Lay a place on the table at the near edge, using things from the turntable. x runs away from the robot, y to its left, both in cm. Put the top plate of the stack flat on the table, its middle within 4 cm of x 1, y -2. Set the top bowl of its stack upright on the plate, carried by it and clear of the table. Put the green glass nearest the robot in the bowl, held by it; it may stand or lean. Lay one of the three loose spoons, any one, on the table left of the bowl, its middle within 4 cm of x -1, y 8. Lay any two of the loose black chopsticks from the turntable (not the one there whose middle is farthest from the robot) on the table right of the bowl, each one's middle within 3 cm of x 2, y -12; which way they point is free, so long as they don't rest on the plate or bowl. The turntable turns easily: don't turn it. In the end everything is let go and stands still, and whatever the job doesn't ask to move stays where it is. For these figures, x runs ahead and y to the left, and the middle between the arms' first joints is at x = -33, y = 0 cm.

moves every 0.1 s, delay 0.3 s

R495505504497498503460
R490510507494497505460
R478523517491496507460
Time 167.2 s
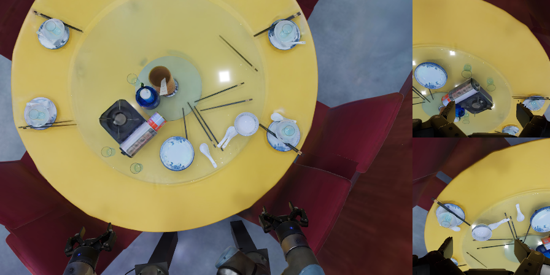C586 R558742207495588547401502486087 L403739191492587549401498488088

R469531523491496507460
R461540529491496508460
R459543530491496508467
R458545531491496507481
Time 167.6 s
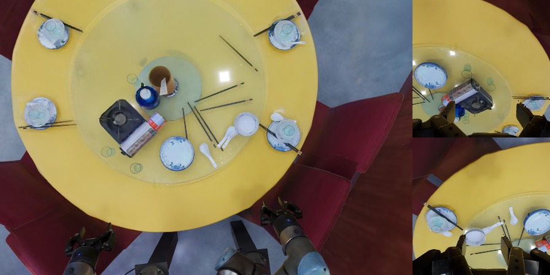C586 R553747211488591540402495482050 L403739191492587549401498488088

R458544532491496507500
R458544531492496507500
R458544532492496508500
R458543532492496508500
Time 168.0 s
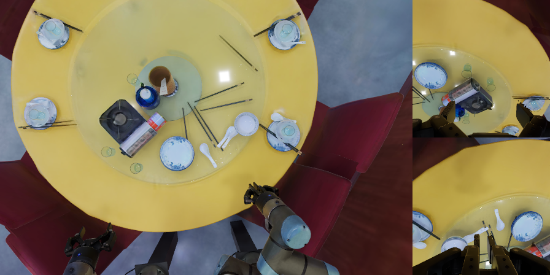C586 R539762222478593528404483478013 L403739191492587549401498488088

R458543532491496508500
R458543532491496507500
R458543532491496507500
R458543532491496507500
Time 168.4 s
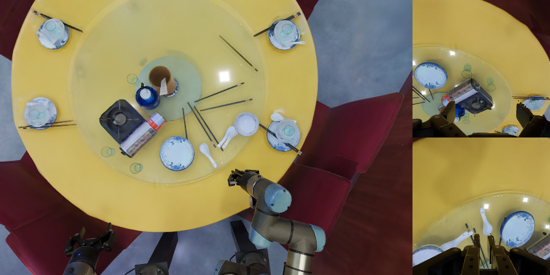C586 R524778234467593517407472476013 L403739191492587549401498488088

R457543532492496508500
R457543532492496507500
R458544532492496507500
R460543528491495507500
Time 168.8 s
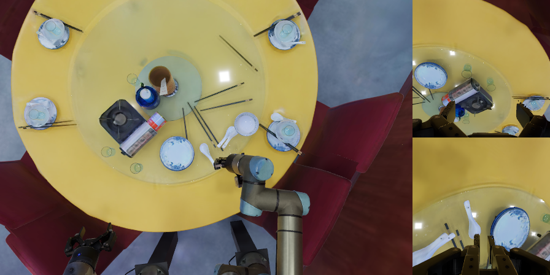C586 R508794246458591505412461475013 L403739191492587549401498488088

R462542524491495508500
R471532513491496508500
R480523504491496507500
R491510499494498504500
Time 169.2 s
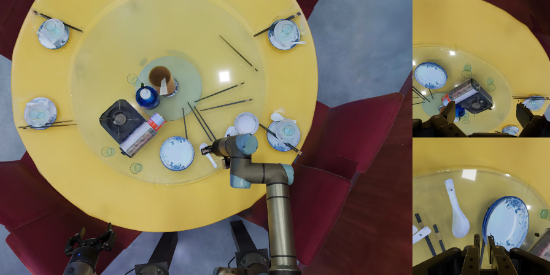C586 R493810257450586493417450475013 L403739191492587549401498488088

R496505500498499502500
hold
hold
hold
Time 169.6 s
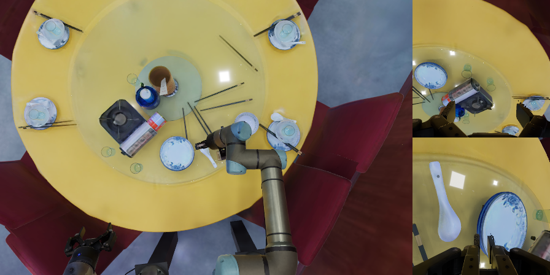C586 R487817259444581483422442477013 L403739191492587549401498488088

hold
R496505499
R491512498502500501500
R488517497
R489518497502500501500
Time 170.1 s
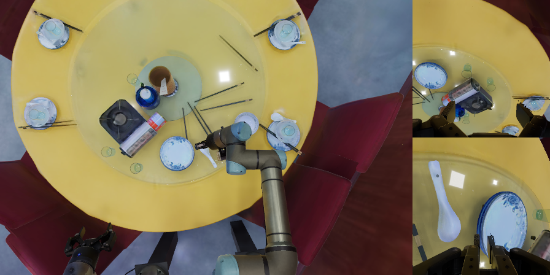C586 R487818259444581483422442477013 L403739191492587549401498488088

R491514498
R492511498
R493509498
R494509497
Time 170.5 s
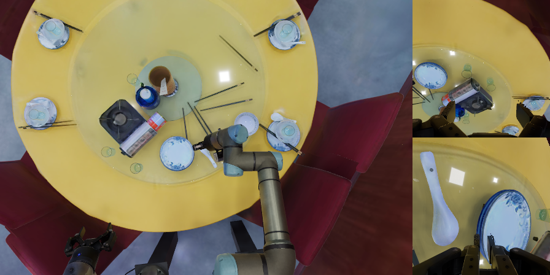C586 R483822258443581486423441475013 L403739191492587549401498488088

R496507498500499500486
R498504498500499500486
R499502499500500500486
R499502499499500500495
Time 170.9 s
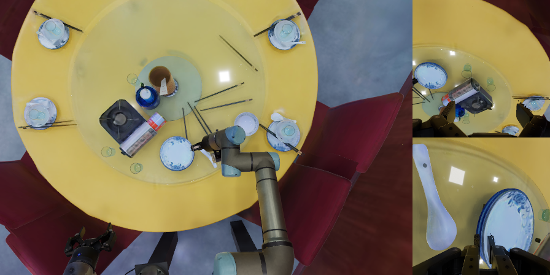C586 R481825258443581486423441475013 L403739191492587549401498488088

R499502500499500500495
R500501500500500500495
hold
hold
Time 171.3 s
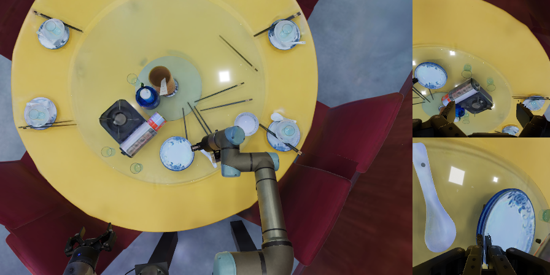C586 R481826257443581486423441475005 L403739191492587549401498488088

hold
hold
hold
R500494499498500503495
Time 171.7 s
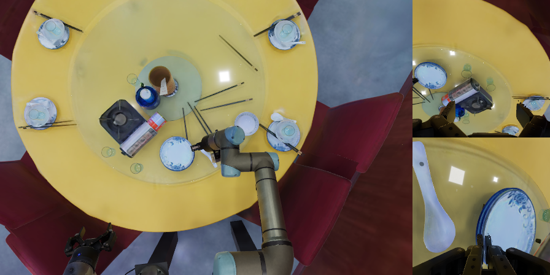C586 R481826258443581486423441475005 L403739191492587549401498488088

R499488499496500506495
R499479501495499509495
R499476501495500509500
R504476489497501508500
R508477476498502506500
R514483459500503503496
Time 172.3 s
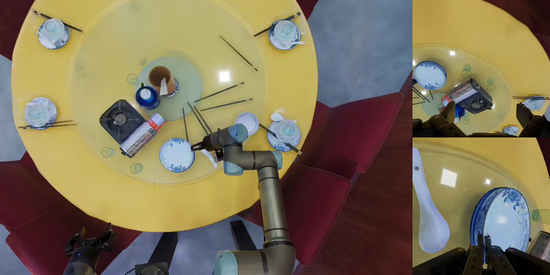C586 R481821257437576482428435478004 L403739191492587549401498488088

R517491450500504501496
R519497444500505500496
R519497445500504500496
R519496445501504500496
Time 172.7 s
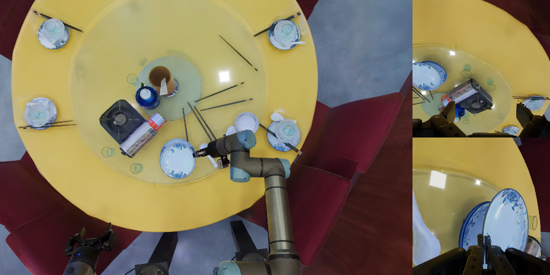C586 R484815247432571481432430481004 L403739191492587549401498488088

R519496444501504500496
R520497444501505500496
R520497444500505500496
R519498444500505500496
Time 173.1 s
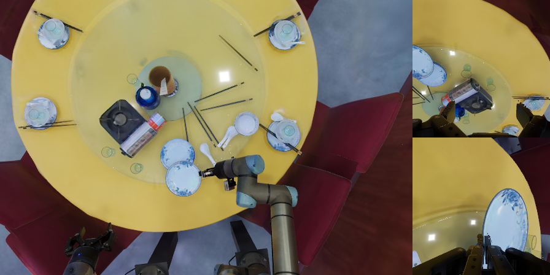C586 R491814226431571485431430485004 L403739191492587549401498488088

R519498444500504500496
R517511449501504500496
R516523455501503500496
R510543472
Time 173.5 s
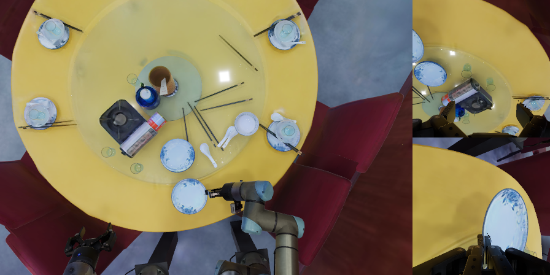C586 R498813204431571489430430490004 L403739191492587549401498488088

R505552488
R501548499
R500537500
R500523501
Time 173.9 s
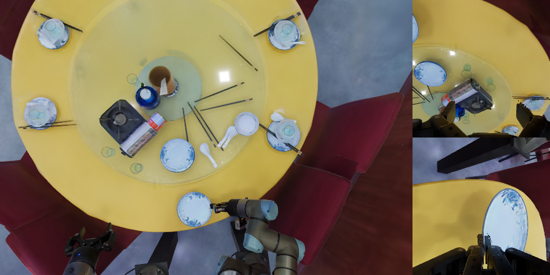C586 R503823190430571492429430491004 L403739191492587549401498488088

R500517500
R500507500
R500503500
R500501500500500500514
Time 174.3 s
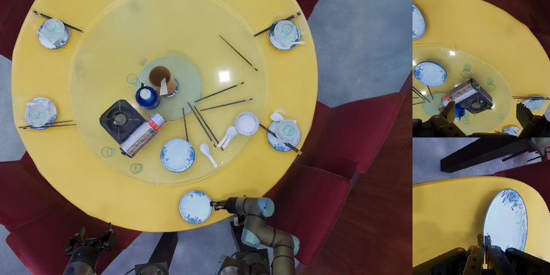C586 R503836190430571492429430491004 L403739191492587549401498488088

R500501500500500500514
R500500501500500500514
hold
hold
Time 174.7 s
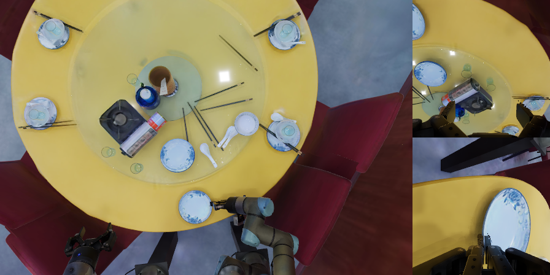C586 R503838190430571492429430492009 L403739191492587549401498488088

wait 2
R506494502
R512489504
R524482520501500498500
R531480535501501496500
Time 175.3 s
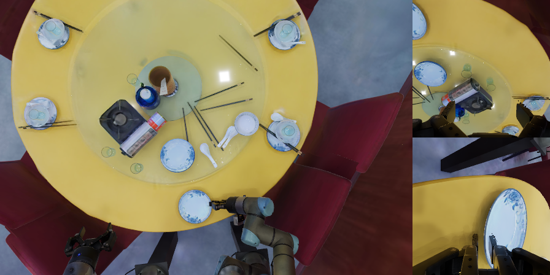C586 R503837190430571491429430492018 L403739191492587549401498488088

R537480552501501495500
R536483556500502495500
R536484560500502494500
R536484559500502494500
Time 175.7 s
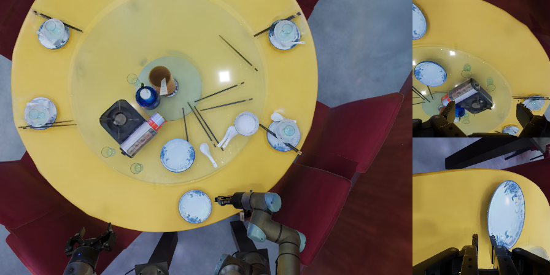C586 R511831198432573492427432491018 L403739191492587549401498488088

R536484559500501494500
R535484559500501494500
R535484559500501493500
R535484559500501494500
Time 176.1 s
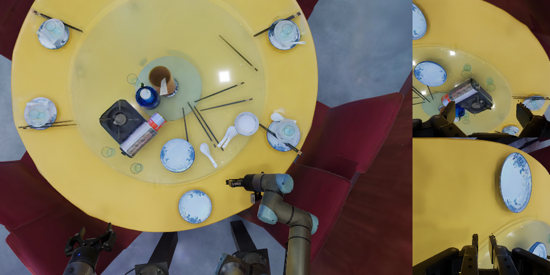C586 R525825220438578494422437493018 L403739191492587549401498488088

R536484559500501494500
R536484559500502494500
R536484559501502494500
R535485559501502494500
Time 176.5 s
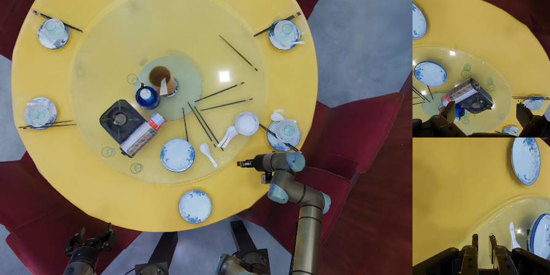C586 R538819242444583495418444494018 L403739191492587549401498488088

R535485559500501494500
R536484559500501493500
R534486557500501494500
R532488554501501494500
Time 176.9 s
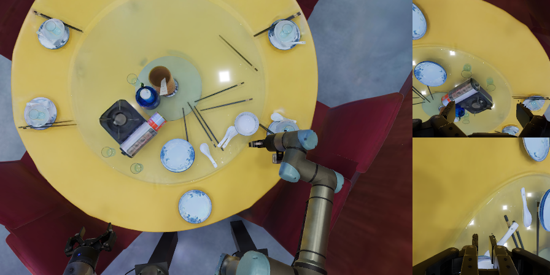C586 R551813264450587497413450495018 L403739191492587549401498488088

R517502536500501494500
R505512519500501494500
R497514504500501496500
R499506501
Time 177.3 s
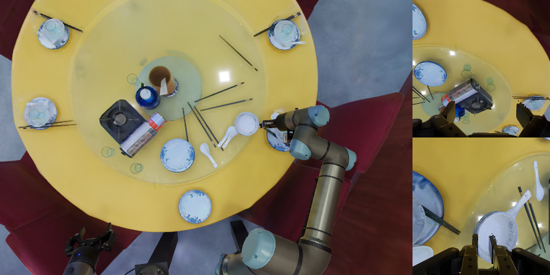C586 R563808284457590498410457496018 L403739191492587549401498488088

hold
hold
hold
R497506499
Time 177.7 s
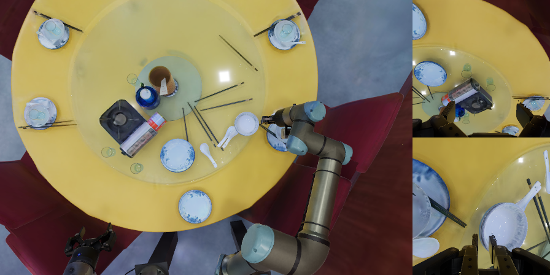C586 R563811287461592499408461497018 L403739191492587549401498488088

R493513499
R491517499
R491518499
R493515500
R495513500
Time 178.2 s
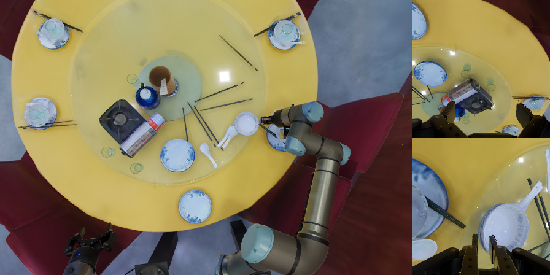C586 R562814287462592499408462497018 L403739191492587549401498488088

R496510500
R496510499
R497506500499500500482
R499504500499500500482
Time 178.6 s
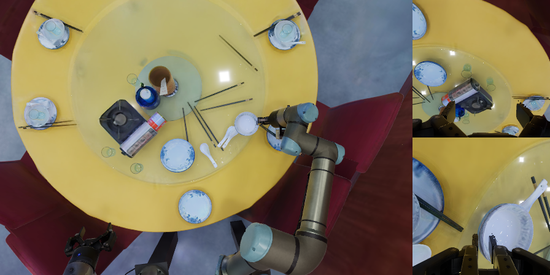C586 R560819287462592499408462497018 L403739191492587549401498488088

R500502500500500500482
hold
hold
hold
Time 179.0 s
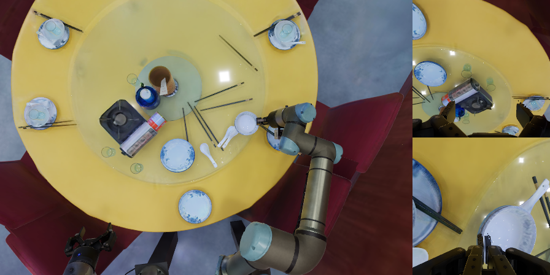C586 R559820287462592498408462497004 L403739191492587549401498488088

hold
R500492500499500503496
R500484500499500505496
R500464500500500506496
R499452499500500506496
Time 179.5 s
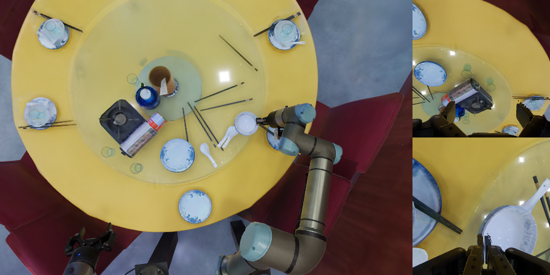C586 R559821287461592499408461497004 L403739191492587549401498488088

R487455479501500504496
R475472459
R464493441
R462501441
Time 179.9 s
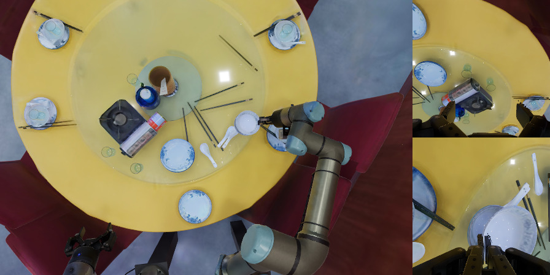C586 R558808286455589498411455497004 L403739191492587549401498488088

R461508438
R462508439
R462509438
R462508439
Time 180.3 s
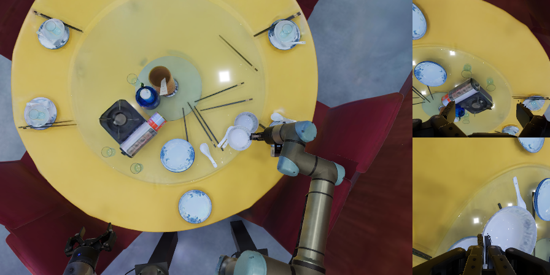C586 R546805266454589498411454497004 L403739191492587549401498488088

R461508438
R462508439
R462509439
R462509439
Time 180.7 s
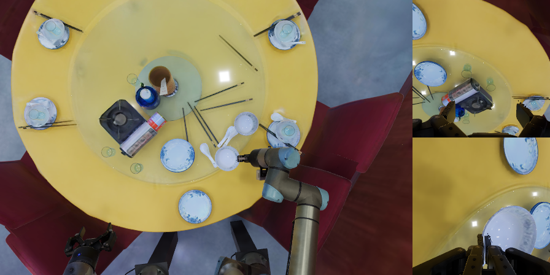C586 R532809243454589498411454497004 L403739191492587549401498488088

R461509438
R462508438
R462508438
R462509438
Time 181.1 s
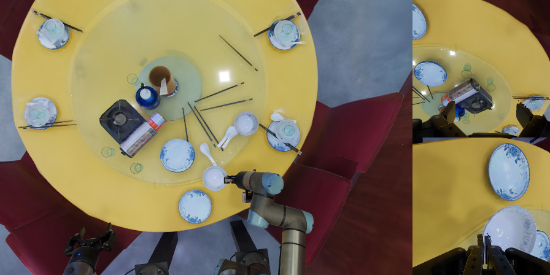C586 R518812220454589498411454497004 L403739191492587549401498488088

R464516443
R467522447
R480530468
R491533486
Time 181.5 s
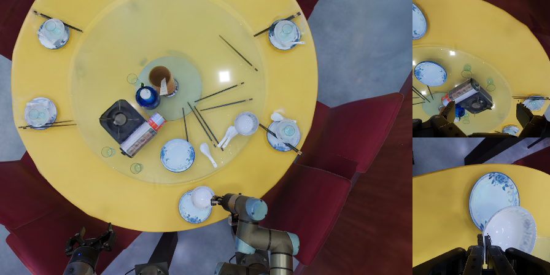C586 R504816198454589498411454497004 L403739191492587549401498488088

R499528500
R500519499
R500508500
R500504500
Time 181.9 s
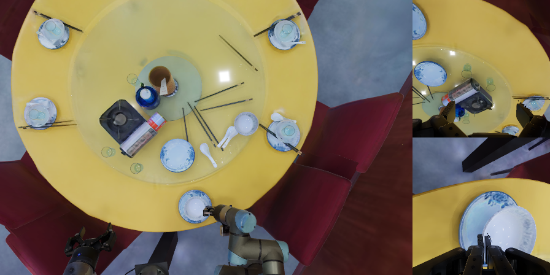C586 R498826187454589499411454497004 L403739191492587549401498488088

R499501500500500501518
R499500500500500501518
R500500500500500501518
R500500500500500500507
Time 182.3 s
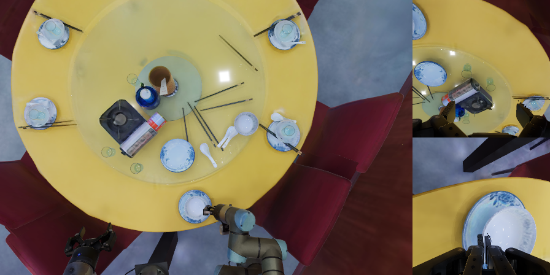C586 R498830187454589498411454497004 L403739191492587549401498488088

hold
hold
hold
hold
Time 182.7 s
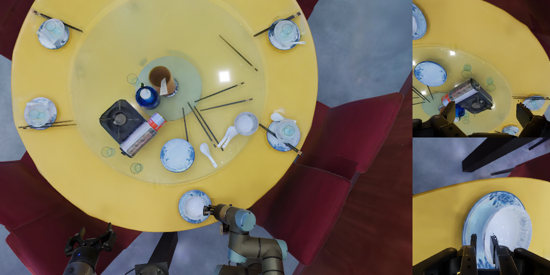C586 R497830187453588498412453497022 L403739191492587549401498488088

R503493501
R505485502
R488479513500500497540
R469478522501500494540
R449482530501499492540
R445485531501498492536
R440488532500498491522
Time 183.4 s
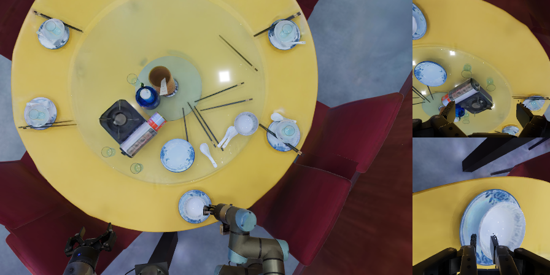C586 R496825189455589498411455497029 L403739191492587549401498488088

R441488532500499491509
R441488533501499491500
R442489532501499492500
R441489532501498492500
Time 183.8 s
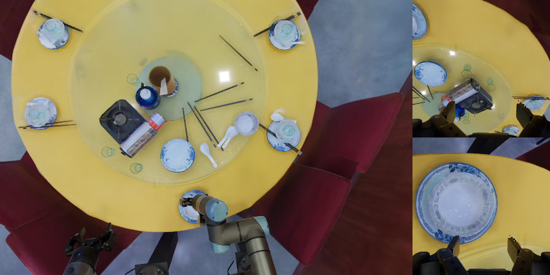C586 R475819201465594498407465495071 L403739191492587549401498488088

R441489532500498491500
R441488532500498491500
R441488532500499491500
R441488532501499492500
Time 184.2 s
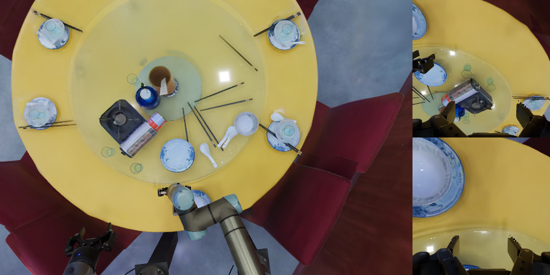C586 R454814213475597499403475493072 L403739191492587549401498488088

R441488532501499491500
R444492530501498491500
R446494529500498491500
R465506519500498492500
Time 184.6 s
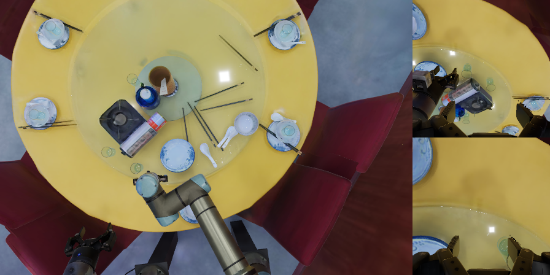C586 R432810225486599499401486491072 L403739191492587549401498488088

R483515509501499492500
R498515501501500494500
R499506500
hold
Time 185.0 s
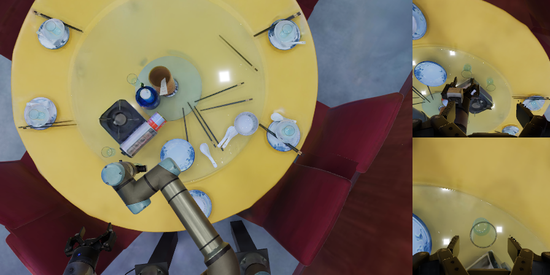C586 R416809234497600500401497488072 L403739191492587549401498488088

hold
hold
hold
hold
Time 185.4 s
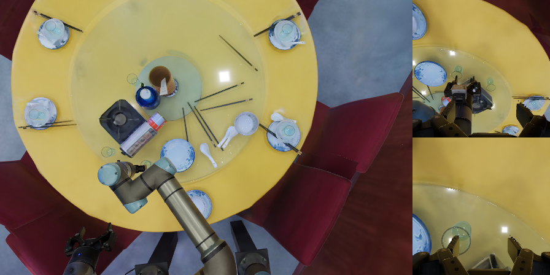C586 R416811235501600500401501489072 L403739191492587549401498488088

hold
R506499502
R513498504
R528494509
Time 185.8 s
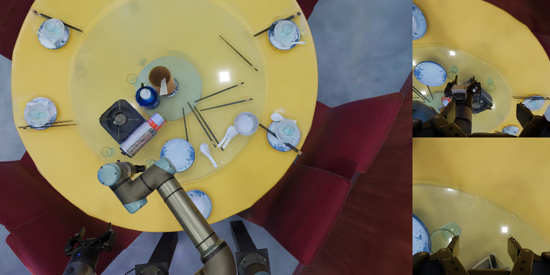C586 R416812234501600500401501489072 L403739191492587549401498488088

R538491512
R541500513
R536510511
R521524507
R509529504
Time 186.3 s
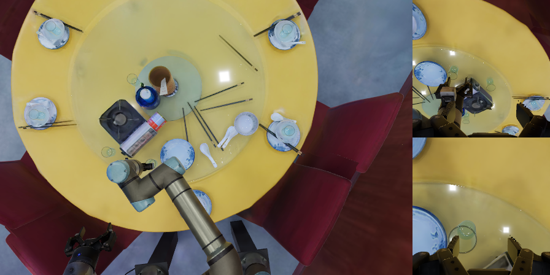C586 R426810237501600500401501488072 L403739191492587549401498488088

R500527501
R500523500
R500512500500500500460
R501506501500500500460
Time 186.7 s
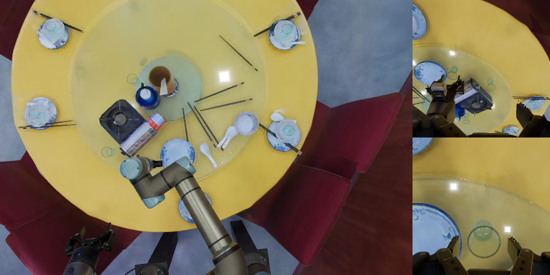C586 R433818239501600500401501489072 L403739191492587549401498488088

R501501501500500500460
R500501501500500500460
R500501500500500500460
R500501500500500500460
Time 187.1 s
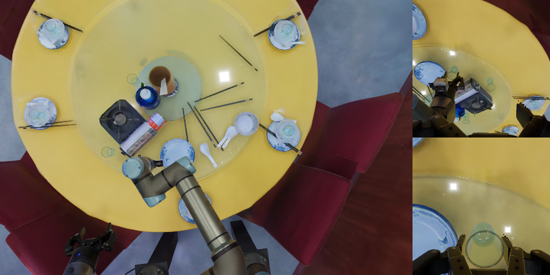C586 R433822239501600500401501489051 L403739191492587549401498488088

R501492499500500500460
R503483498
R517475483
R531474470
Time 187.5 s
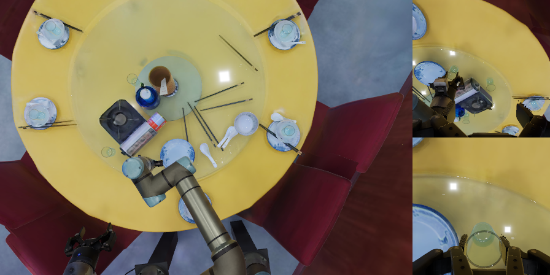C586 R433822239501600500401501489049 L403739191492587549401498488088

R545481455
R549487451
R551491448
R551492448
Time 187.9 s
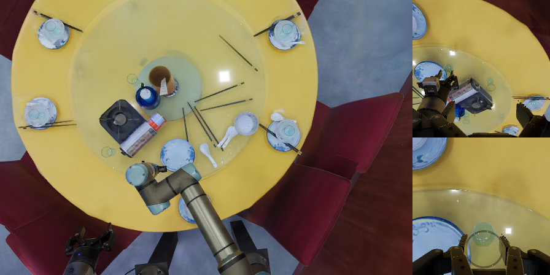C586 R440815231501600500401501488048 L403739191492587549401498488088

R551492449
R551492449
R551492449
R551492449
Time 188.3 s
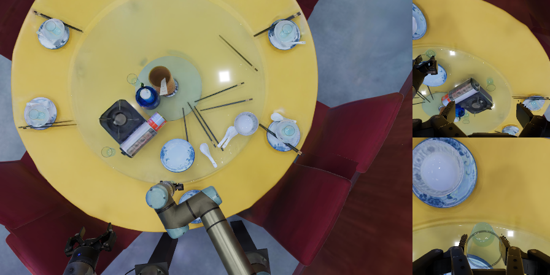C586 R458813212501600500401501488048 L403739191492587549401498488088

R543510457
R536528464
R519540482
R508537493
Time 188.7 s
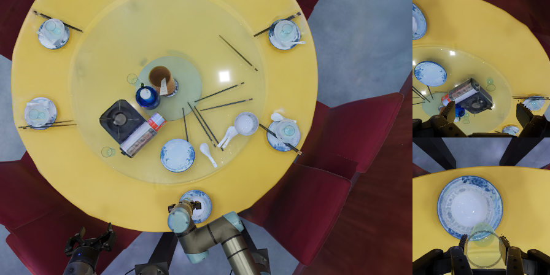C586 R477811193501600500401501488048 L403739191492587549401498488088

R499527501
R500519500
R500508500
R500504500
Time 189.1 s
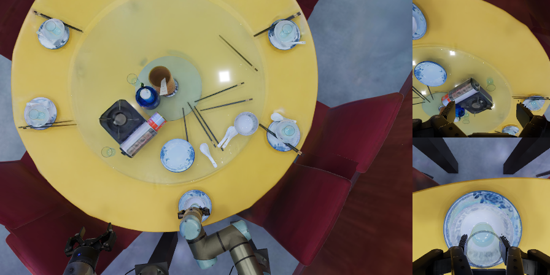C586 R483823186501600500401501488048 L403739191492587549401498488088

R500500500500500500519
R500500500500500500519
R500500500500500500519
R500500500500500500515
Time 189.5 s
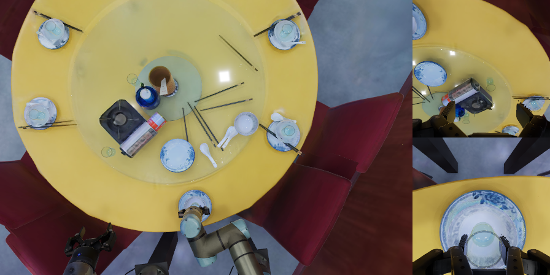C586 R483827186501600500401501489048 L403739191492587549401498488088

hold
hold
hold
R500491501
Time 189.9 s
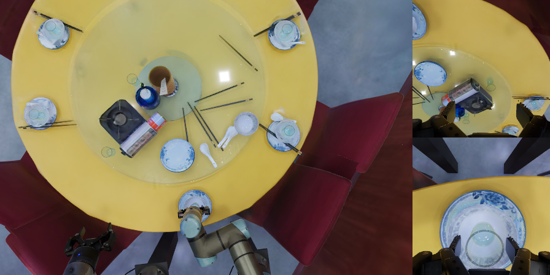C586 R483827186501600500401501489067 L403739191492587549401498488088

R501483502
R506474521500496501461
R512473538500493501461
R518481558500490501461
R520491564500489500478
R522497570500487500495
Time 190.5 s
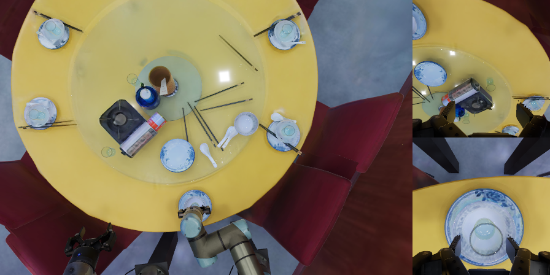C586 R485821190501600500401501486059 L403739191492587549401498488088

R522497569500487500500
R522497569500487500500
R522497569500488500500
R521498567500487500500
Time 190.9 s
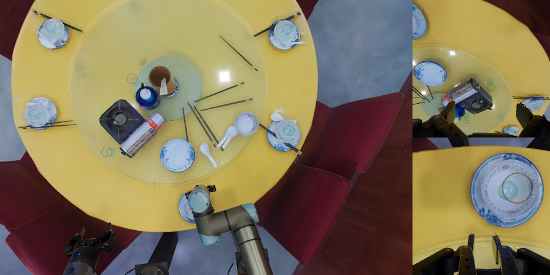C586 R492817213500600500404500471028 L403739191492587549401498488088

R521501564500487500500
R514510542500487500500
R508517522500488500500
R502514505500492500500
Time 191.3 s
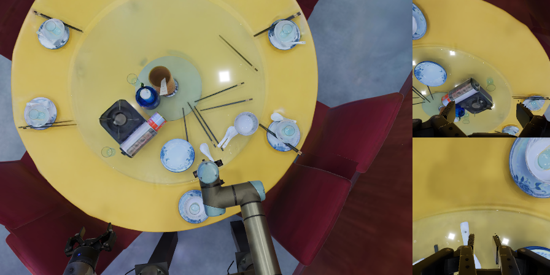C586 R500816238500600500410500456028 L403739191492587549401498488088

R501506502500497500500
hold
hold
R500507499
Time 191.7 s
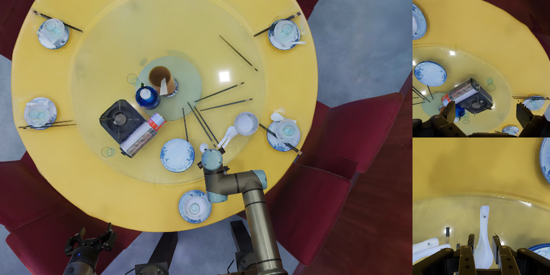C586 R503820246500600500417500445028 L403739191492587549401498488088

R500515499
R500525498
R499528498
R499526498
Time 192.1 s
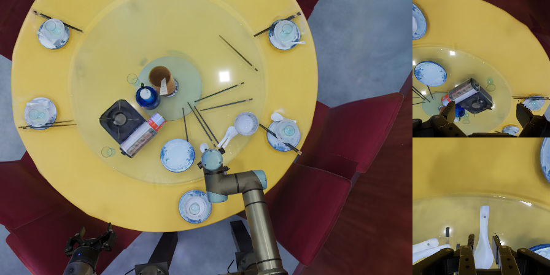C586 R503822246500600500416500445028 L403739191492587549401498488088

R499521499
R500511500500500500471
R500505500500500500471
R500500500500500500472
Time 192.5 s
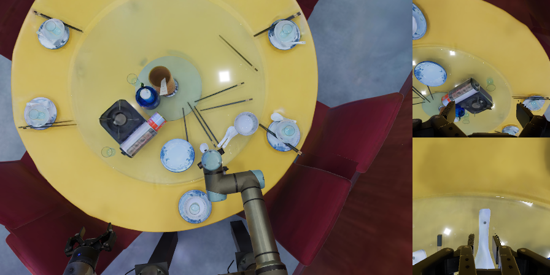C586 R503831246500600500416500445028 L403739191492587549401498488088

R500500500500500500488
R500500500500500500488
R500501500500500500488
R500492499
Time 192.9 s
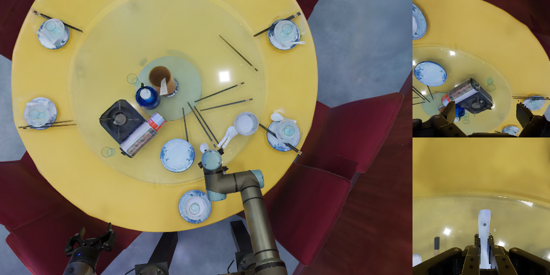C586 R503833246500600500416500445012 L403739191492587549401498488088

R499483499
R490468485500502500490
R481460473500504500490
R470471453500507500490
R465488445500508500490
R460500438501509500490
R460499439501510500490
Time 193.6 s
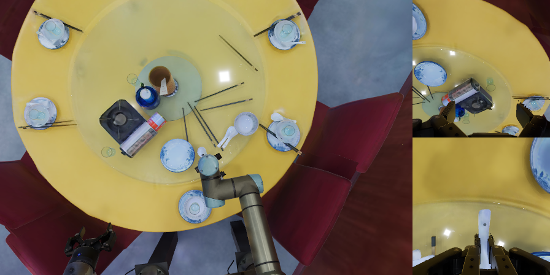C586 R498822239500600500415500448012 L403739191492587549401498488088

R461499439501510500490
R461500439500510500490
R460500439500510500490
R460500439500510500490
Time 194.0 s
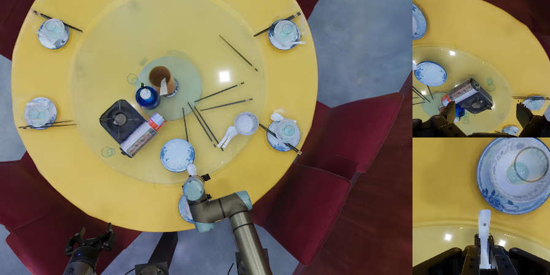C586 R484821217501600500409500458012 L403739191492587549401498488088

R460500439500510500490
R461500438500509500490
R467517449500508500490
R474534458501506500490
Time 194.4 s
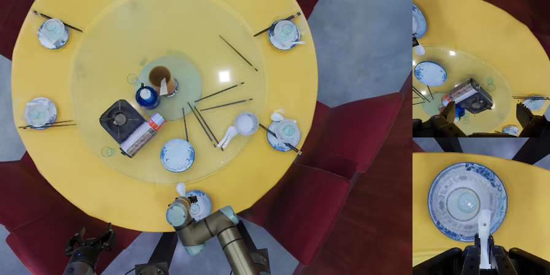C586 R470822195501600500405501470012 L403739191492587549401498488088

R486543479500503500490
R495539490
R500528500
R500520500
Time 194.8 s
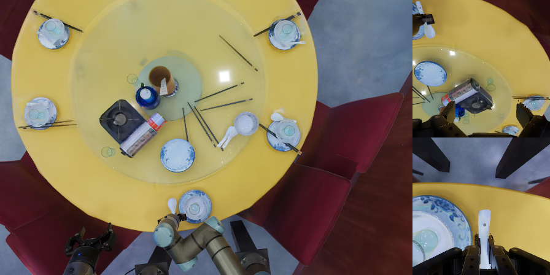C586 R458829177501600500402501479012 L403739191492587549401498488088

R500508501
R500503500
R500500500500500501514
R500500500500500501510
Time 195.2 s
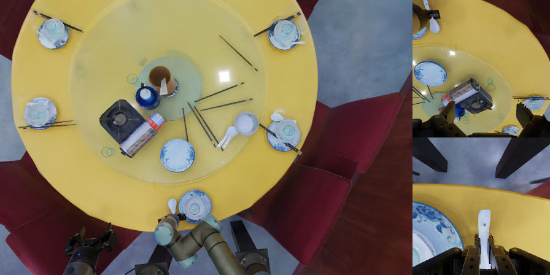C586 R458839176501600500402501479012 L403739191492587549401498488088

R500500500500500500510
hold
hold
hold
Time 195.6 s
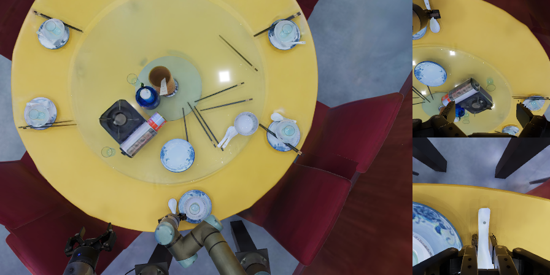C586 R458840176500600500402500479021 L403739191492587549401498488088

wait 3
R500492500
R500484500
R500463501501496501500
R500449502501492501500
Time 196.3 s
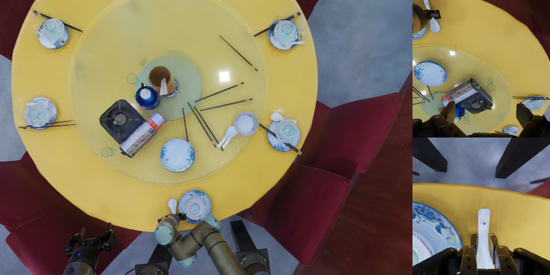C586 R458839176501600500402501479022 L403739191492587549401498488088

R510455524501486501494
R521471545500484500494
R530489561500482500494
R531493562500482500500
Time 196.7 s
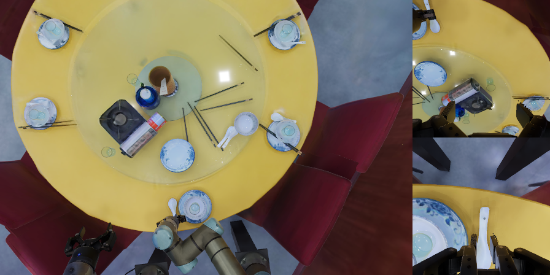C586 R458826176500600500404500473022 L403739191492587549401498488088

R532498563500482500500
R532497564500482500500
R531498563500482500500
R531497563500482500500
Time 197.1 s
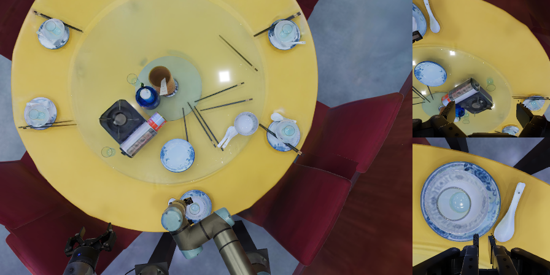C586 R468821197500600500412500452016 L403739191492587549401498488088

R532498563500482500500
R532497563500482500500
R532498563500482500500
R531498563500482499500
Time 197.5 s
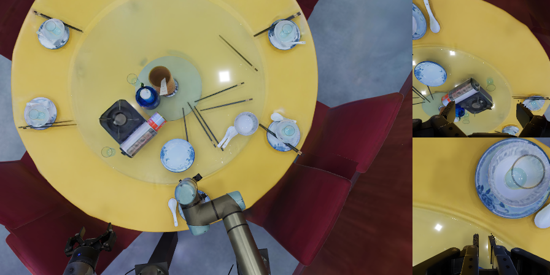C586 R480820220500600500426500433016 L403739191492587549401498488088

R532498563500482499500
R532497563500482500500
R533498563500482500500
R532498563500482500500
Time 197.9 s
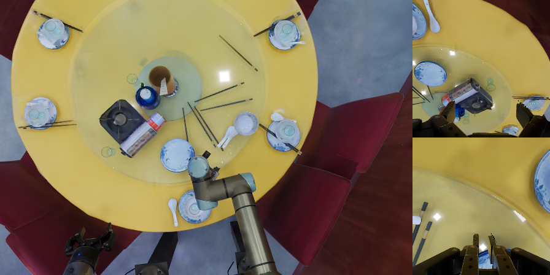C586 R491819243500600501443501418016 L403739191492587549401498488088

R532498563500482500500
R532498563499482500500
R532498563499482500500
R532498563500482500500
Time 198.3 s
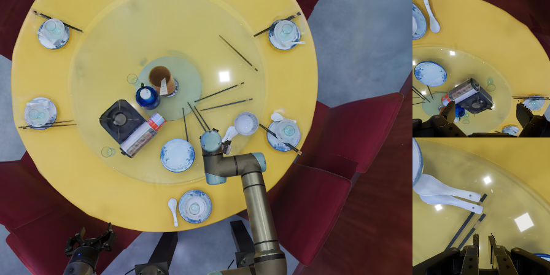C586 R503818266500600501464501407016 L403739191492587549401498488088

R532498563500482500500
R532498563500482500500
R531501561500482500500
R530504557500482500500
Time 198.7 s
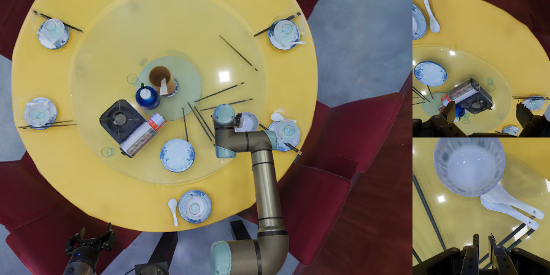C586 R515817289500600500486500401016 L403739191492587549401498488088

R519511537500482500500
R510518518500482500500
R502515502500489500500
R501507501500496500500
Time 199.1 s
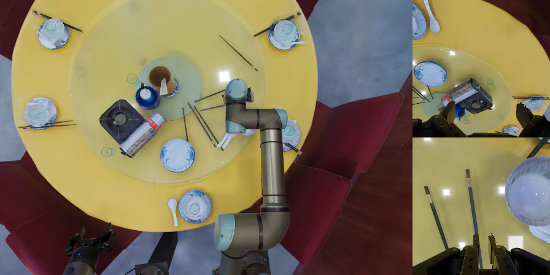C586 R526818311500600501509501400016 L403739191492587549401498488088

hold
hold
hold
R501507500
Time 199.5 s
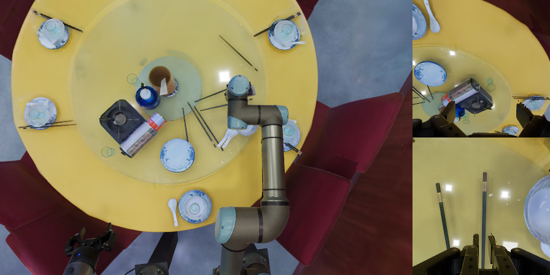C586 R527822313500600501522501402016 L403739191492587549401498488088

R501513499
R501524499
R502530498
R502526499
R501517499500501500500
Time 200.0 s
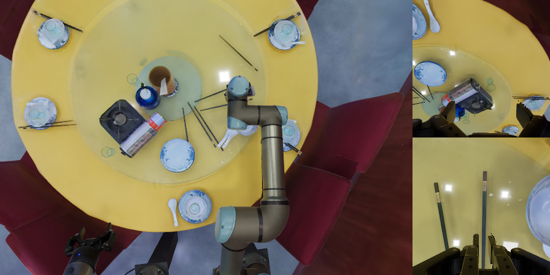C586 R527824313500600501521501402016 L403739191492587549401498488088

R501510500
R501509500
R501506500499500500484
R500504500499500500484
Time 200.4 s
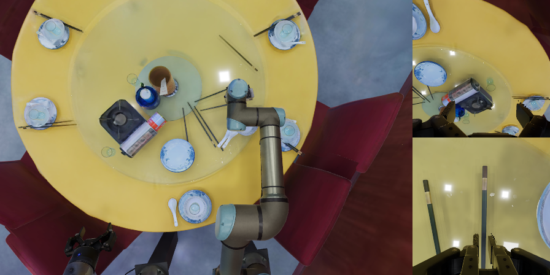C586 R527832313500600501521501402016 L403739191492587549401498488088

R500501500500500500485
R500500500500500500494
R500500500500500500494
R500500499500500500494
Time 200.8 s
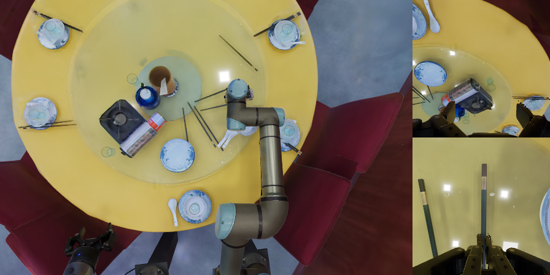C586 R527834313500600500521500402006 L403739191492587549401498488088

hold
hold
hold
hold
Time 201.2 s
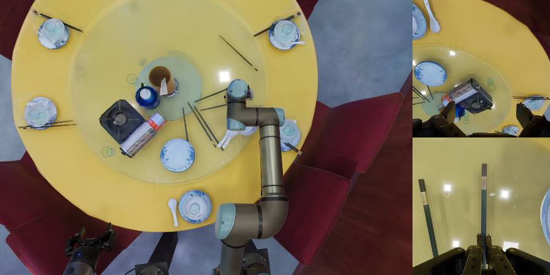C586 R528834313500600501521501402005 L403739191492587549401498488088

R500491499
R500483499
R500460495
R499443490
R496444468500510500495
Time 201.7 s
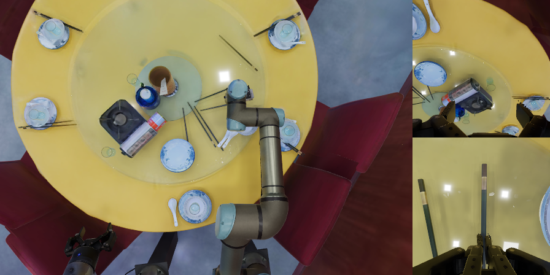C586 R527833312500600500521500402005 L403739191492587549401498488088

R493458450500520500494
R490479433500529500494
R490491431501530500495
R490501428500532500495
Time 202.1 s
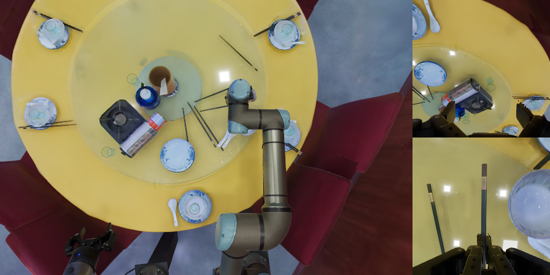C586 R527817305500600500514500401005 L403739191492587549401498488088

R490501429500532499495
R490501428500532499495
R490501428501532500495
R490502428501532500494
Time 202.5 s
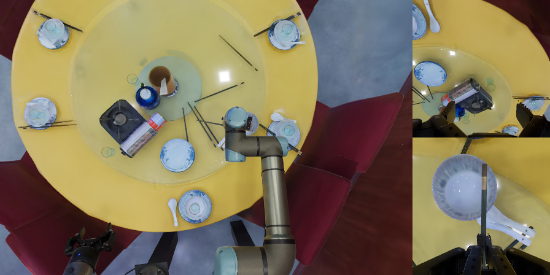C586 R523814280500600500475500403005 L403739191492587549401498488088

R489502429500532500495
R489502429500531500495
R490502428500532500495
R490502428501532500495
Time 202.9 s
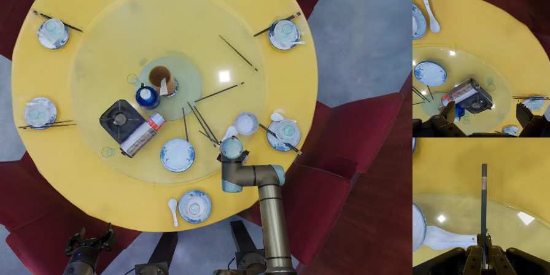C586 R520815253500600500438500421005 L403739191492587549401498488088

R490502428500532500495
R490502429500532500495
R490502429500532500495
R490506429501532500495
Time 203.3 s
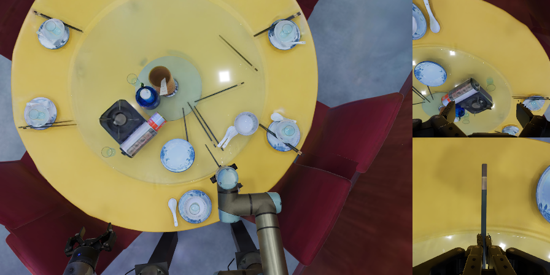C586 R516817226500600500412500452005 L403739191492587549401498488088

R490510430501532500495
R493532449500521500495
R495550469500510500495
R498554488
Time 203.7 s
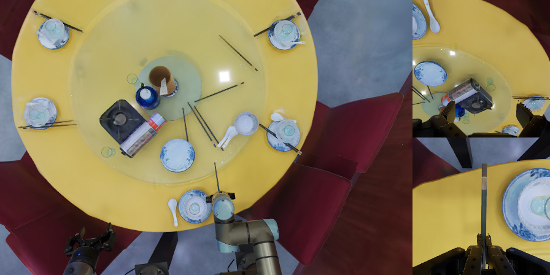C586 R512819200500600500400500491005 L403739191492587549401498488088

R499543495
R500527500
R500519500
R500508500
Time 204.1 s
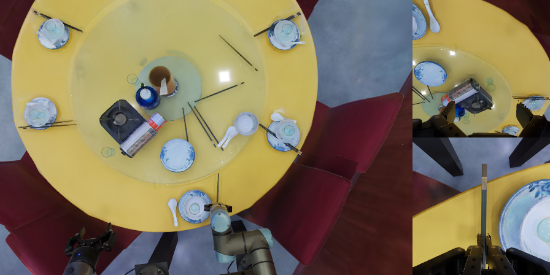C586 R510834189500600500400500505005 L403739191492587549401498488088

R500504500
R500500500500500500514
R500500500500500500510
R500500500500500500510
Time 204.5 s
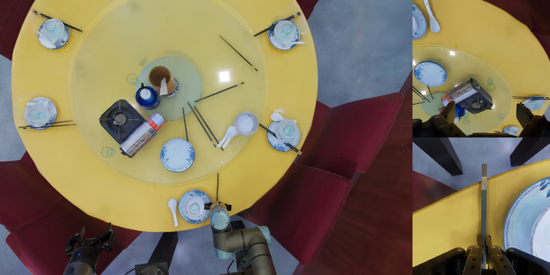C586 R510841189500600500400500505005 L403739191492587549401498488088

hold
hold
hold
hold
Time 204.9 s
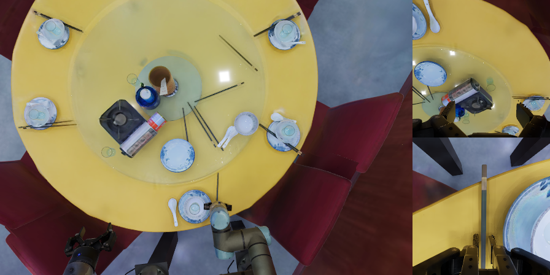C586 R510841189500600500400500505015 L403739191492587549401498488088

R500492500
R500484500
R500463502
R500448502500498500500
R492449522
R484462540500496500500
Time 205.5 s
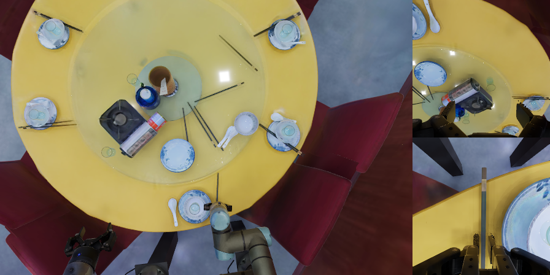C586 R510837189500600500400500505015 L403739191492587549401498488088

R476481557500497500500
R474490560500496500500
R473498563
R473497564500497500500
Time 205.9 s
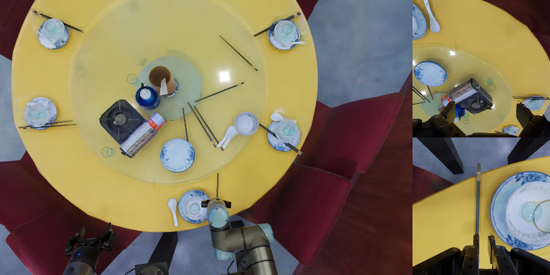C586 R507821198500600500400500502015 L403739191492587549401498488088

R473498564500497500500
R473497564500496500500
R473498563500497500500
R473497563500497500500
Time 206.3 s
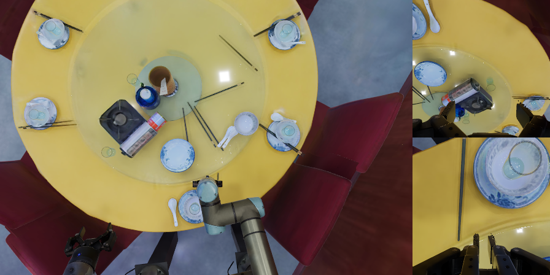C586 R497819221500600500400500499015 L403739191492587549401498488088

R473498563500497500500
R473498564500497500500
R473498563500497500500
R472497564500496500500
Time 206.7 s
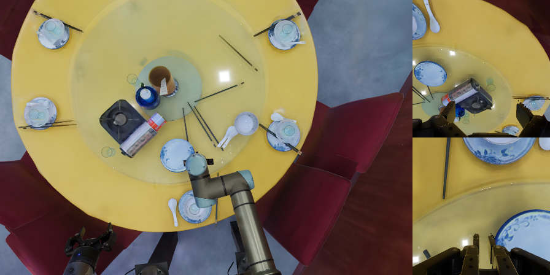C586 R488818245500600500400500495015 L403739191492587549401498488088

R474500560500496500500
R475503558500497500500
R484512536500497500500
R491517518500497500500
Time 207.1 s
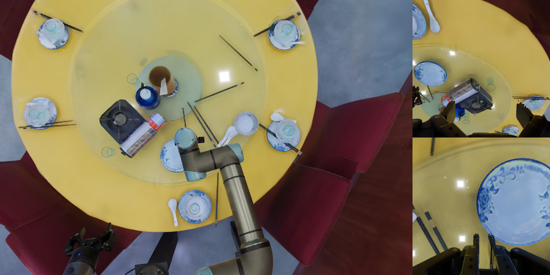C586 R478817268500600500400500490015 L403739191492587549401498488088

R498514502
R499506501
hold
hold
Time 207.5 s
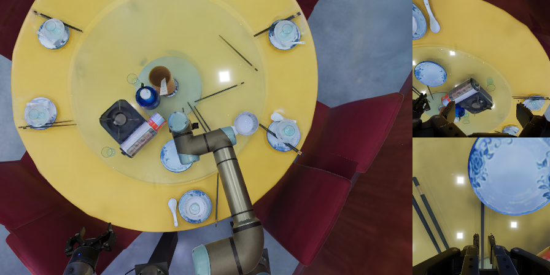C586 R473821281500600500401500487015 L403739191492587549401498488088

R500507500
R500513500500499500500
R500524500
R500530500500498500500
R500526499
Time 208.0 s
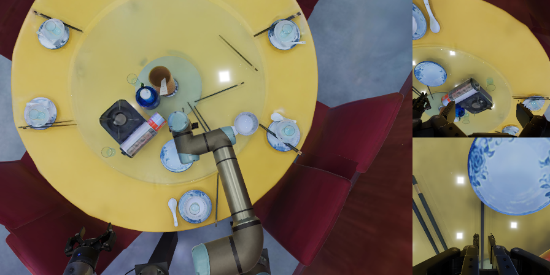C586 R473823281500600500401500486015 L403739191492587549401498488088

R500517499
R500509500
R500509500
R500506500500500500485
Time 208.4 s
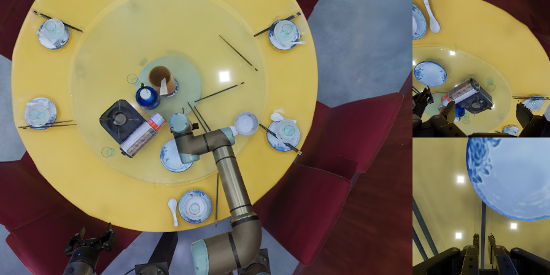C586 R473832281500600500401500484015 L403739191492587549401498488088

R500503499500500500485
R500501500500500500485
R500501500500500500495
R500501500500500500495
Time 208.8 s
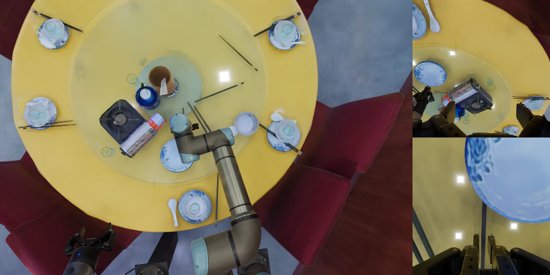C586 R473834281500600500401500484010 L403739191492587549401498488088

R500501500500500500495
R500498500
R500495499
R507495494
R513494490
R522495484
R527495481
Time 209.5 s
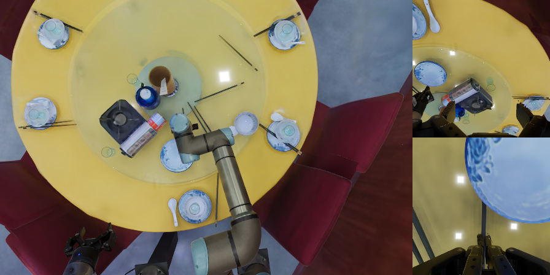C586 R473834280500600500401500484005 L403739191492587549401498488088

R528493479
R527489480
R522478476500501500495
R519470470500502500495
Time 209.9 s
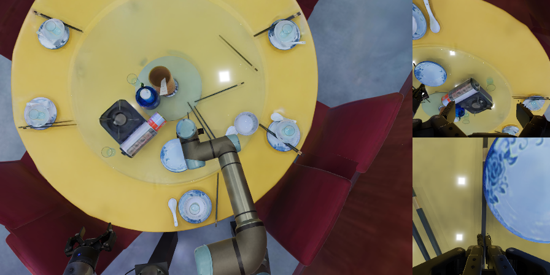C586 R480833274500600500401500484005 L403739191492587549401498488088

R520476455500504500495
R525488444500505500495
R529496436501506500495
R529495437501506500495
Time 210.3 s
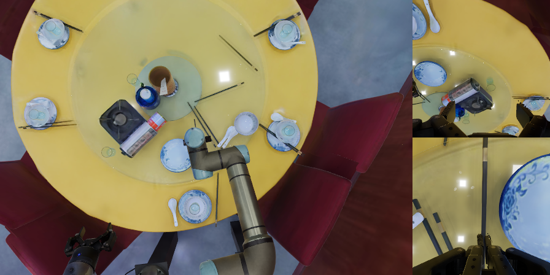C586 R488826264500600499401500486005 L403739191492587549401498488088

R529496436501506500495
R528496437500506500495
R528497436500506500495
R528497437500506500495
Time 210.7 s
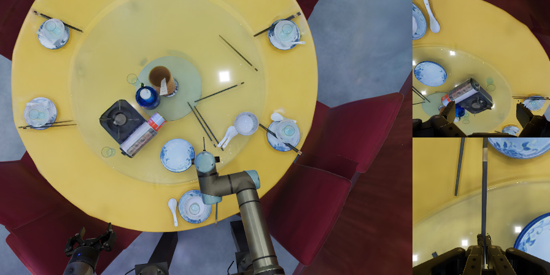C586 R498825241500600500400500492005 L403739191492587549401498488088

R529497436501506500495
R529497436501506500495
R523516449501505500495
R517534463500503500495
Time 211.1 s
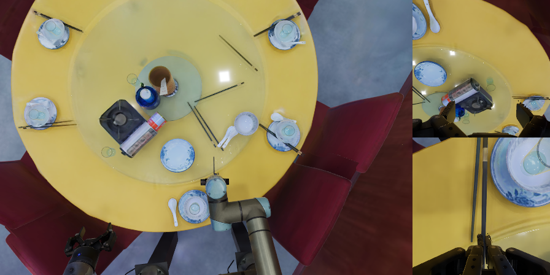C586 R508824217500600499400500500005 L403739191492587549401498488088

R509543482
R504537493
R501525501
R500517500
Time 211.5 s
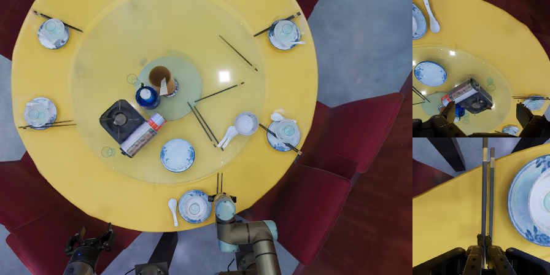C586 R515832199500600500400500505005 L403739191492587549401498488088

R500507500
R500503500
R500500501501501500514
R500500501501500500510
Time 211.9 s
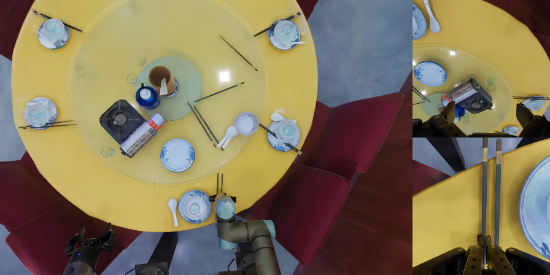C586 R516841198500600499400500505005 L403739191492587549401498488088

R500500500500500500510
R500499500
hold
hold
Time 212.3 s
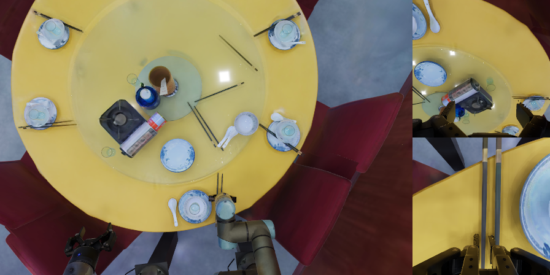C586 R516841198500600500400500505015 L403739191492587549401498488088

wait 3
R500491500
R500482500
R503460500
R506445500
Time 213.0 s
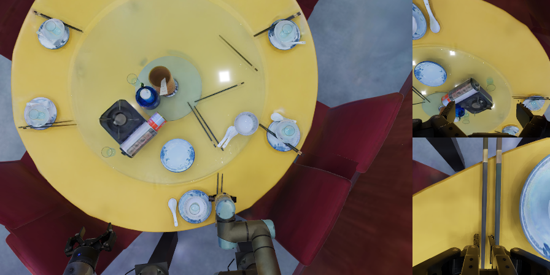C586 R516841198500600499400500505014 L403739191492587549401498488088

R520435501501500500540
R531438500501500500540
R547446500500500500540
R554452500500500500540
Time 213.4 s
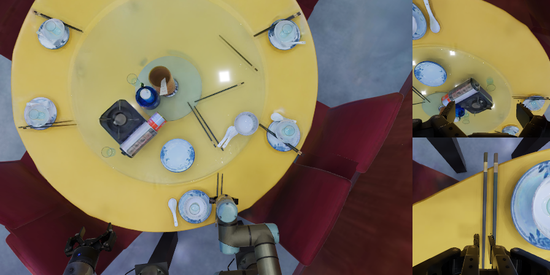C586 R517826198500600499400500505014 L403739191492587549401498488088

R558459500500501500540
R557461499500500500532
R543472499500500500520
R530480500500500500506
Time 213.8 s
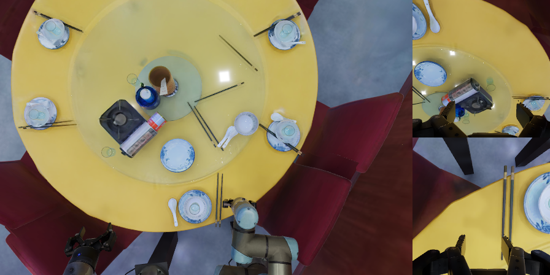C586 R534806198500600500400500505061 L403739191492587549401498488088

R512492500
R505496500
hold
hold
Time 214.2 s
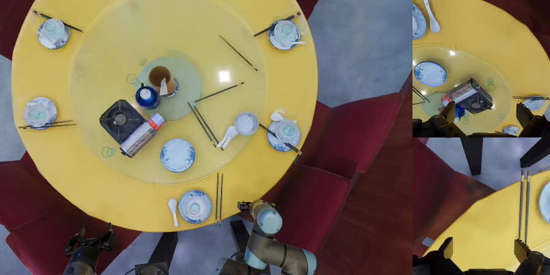C586 R548796198500600500400500505087 L403739191492587549401498488088

hold
hold
hold
hold
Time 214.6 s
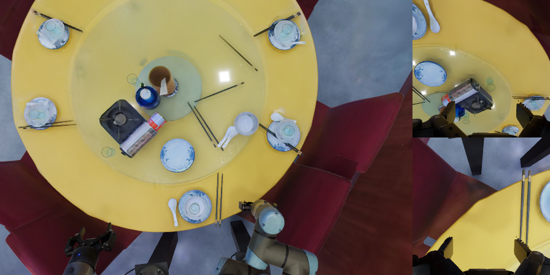C586 R549796198500600500400500506087 L403739191492587549401498488088

hold
hold
hold
hold
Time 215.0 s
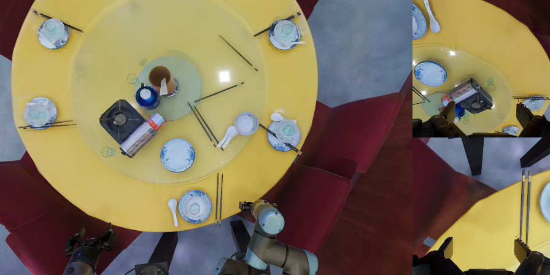C586 R549796198500600500400500506087 L403739191492587549401498488088

hold
hold
hold
hold
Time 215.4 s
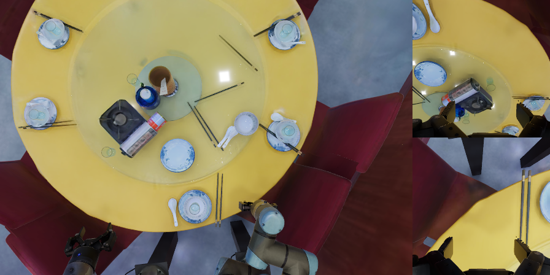C586 R549796198500600500400500506087 L403739191492587549401498488088

done
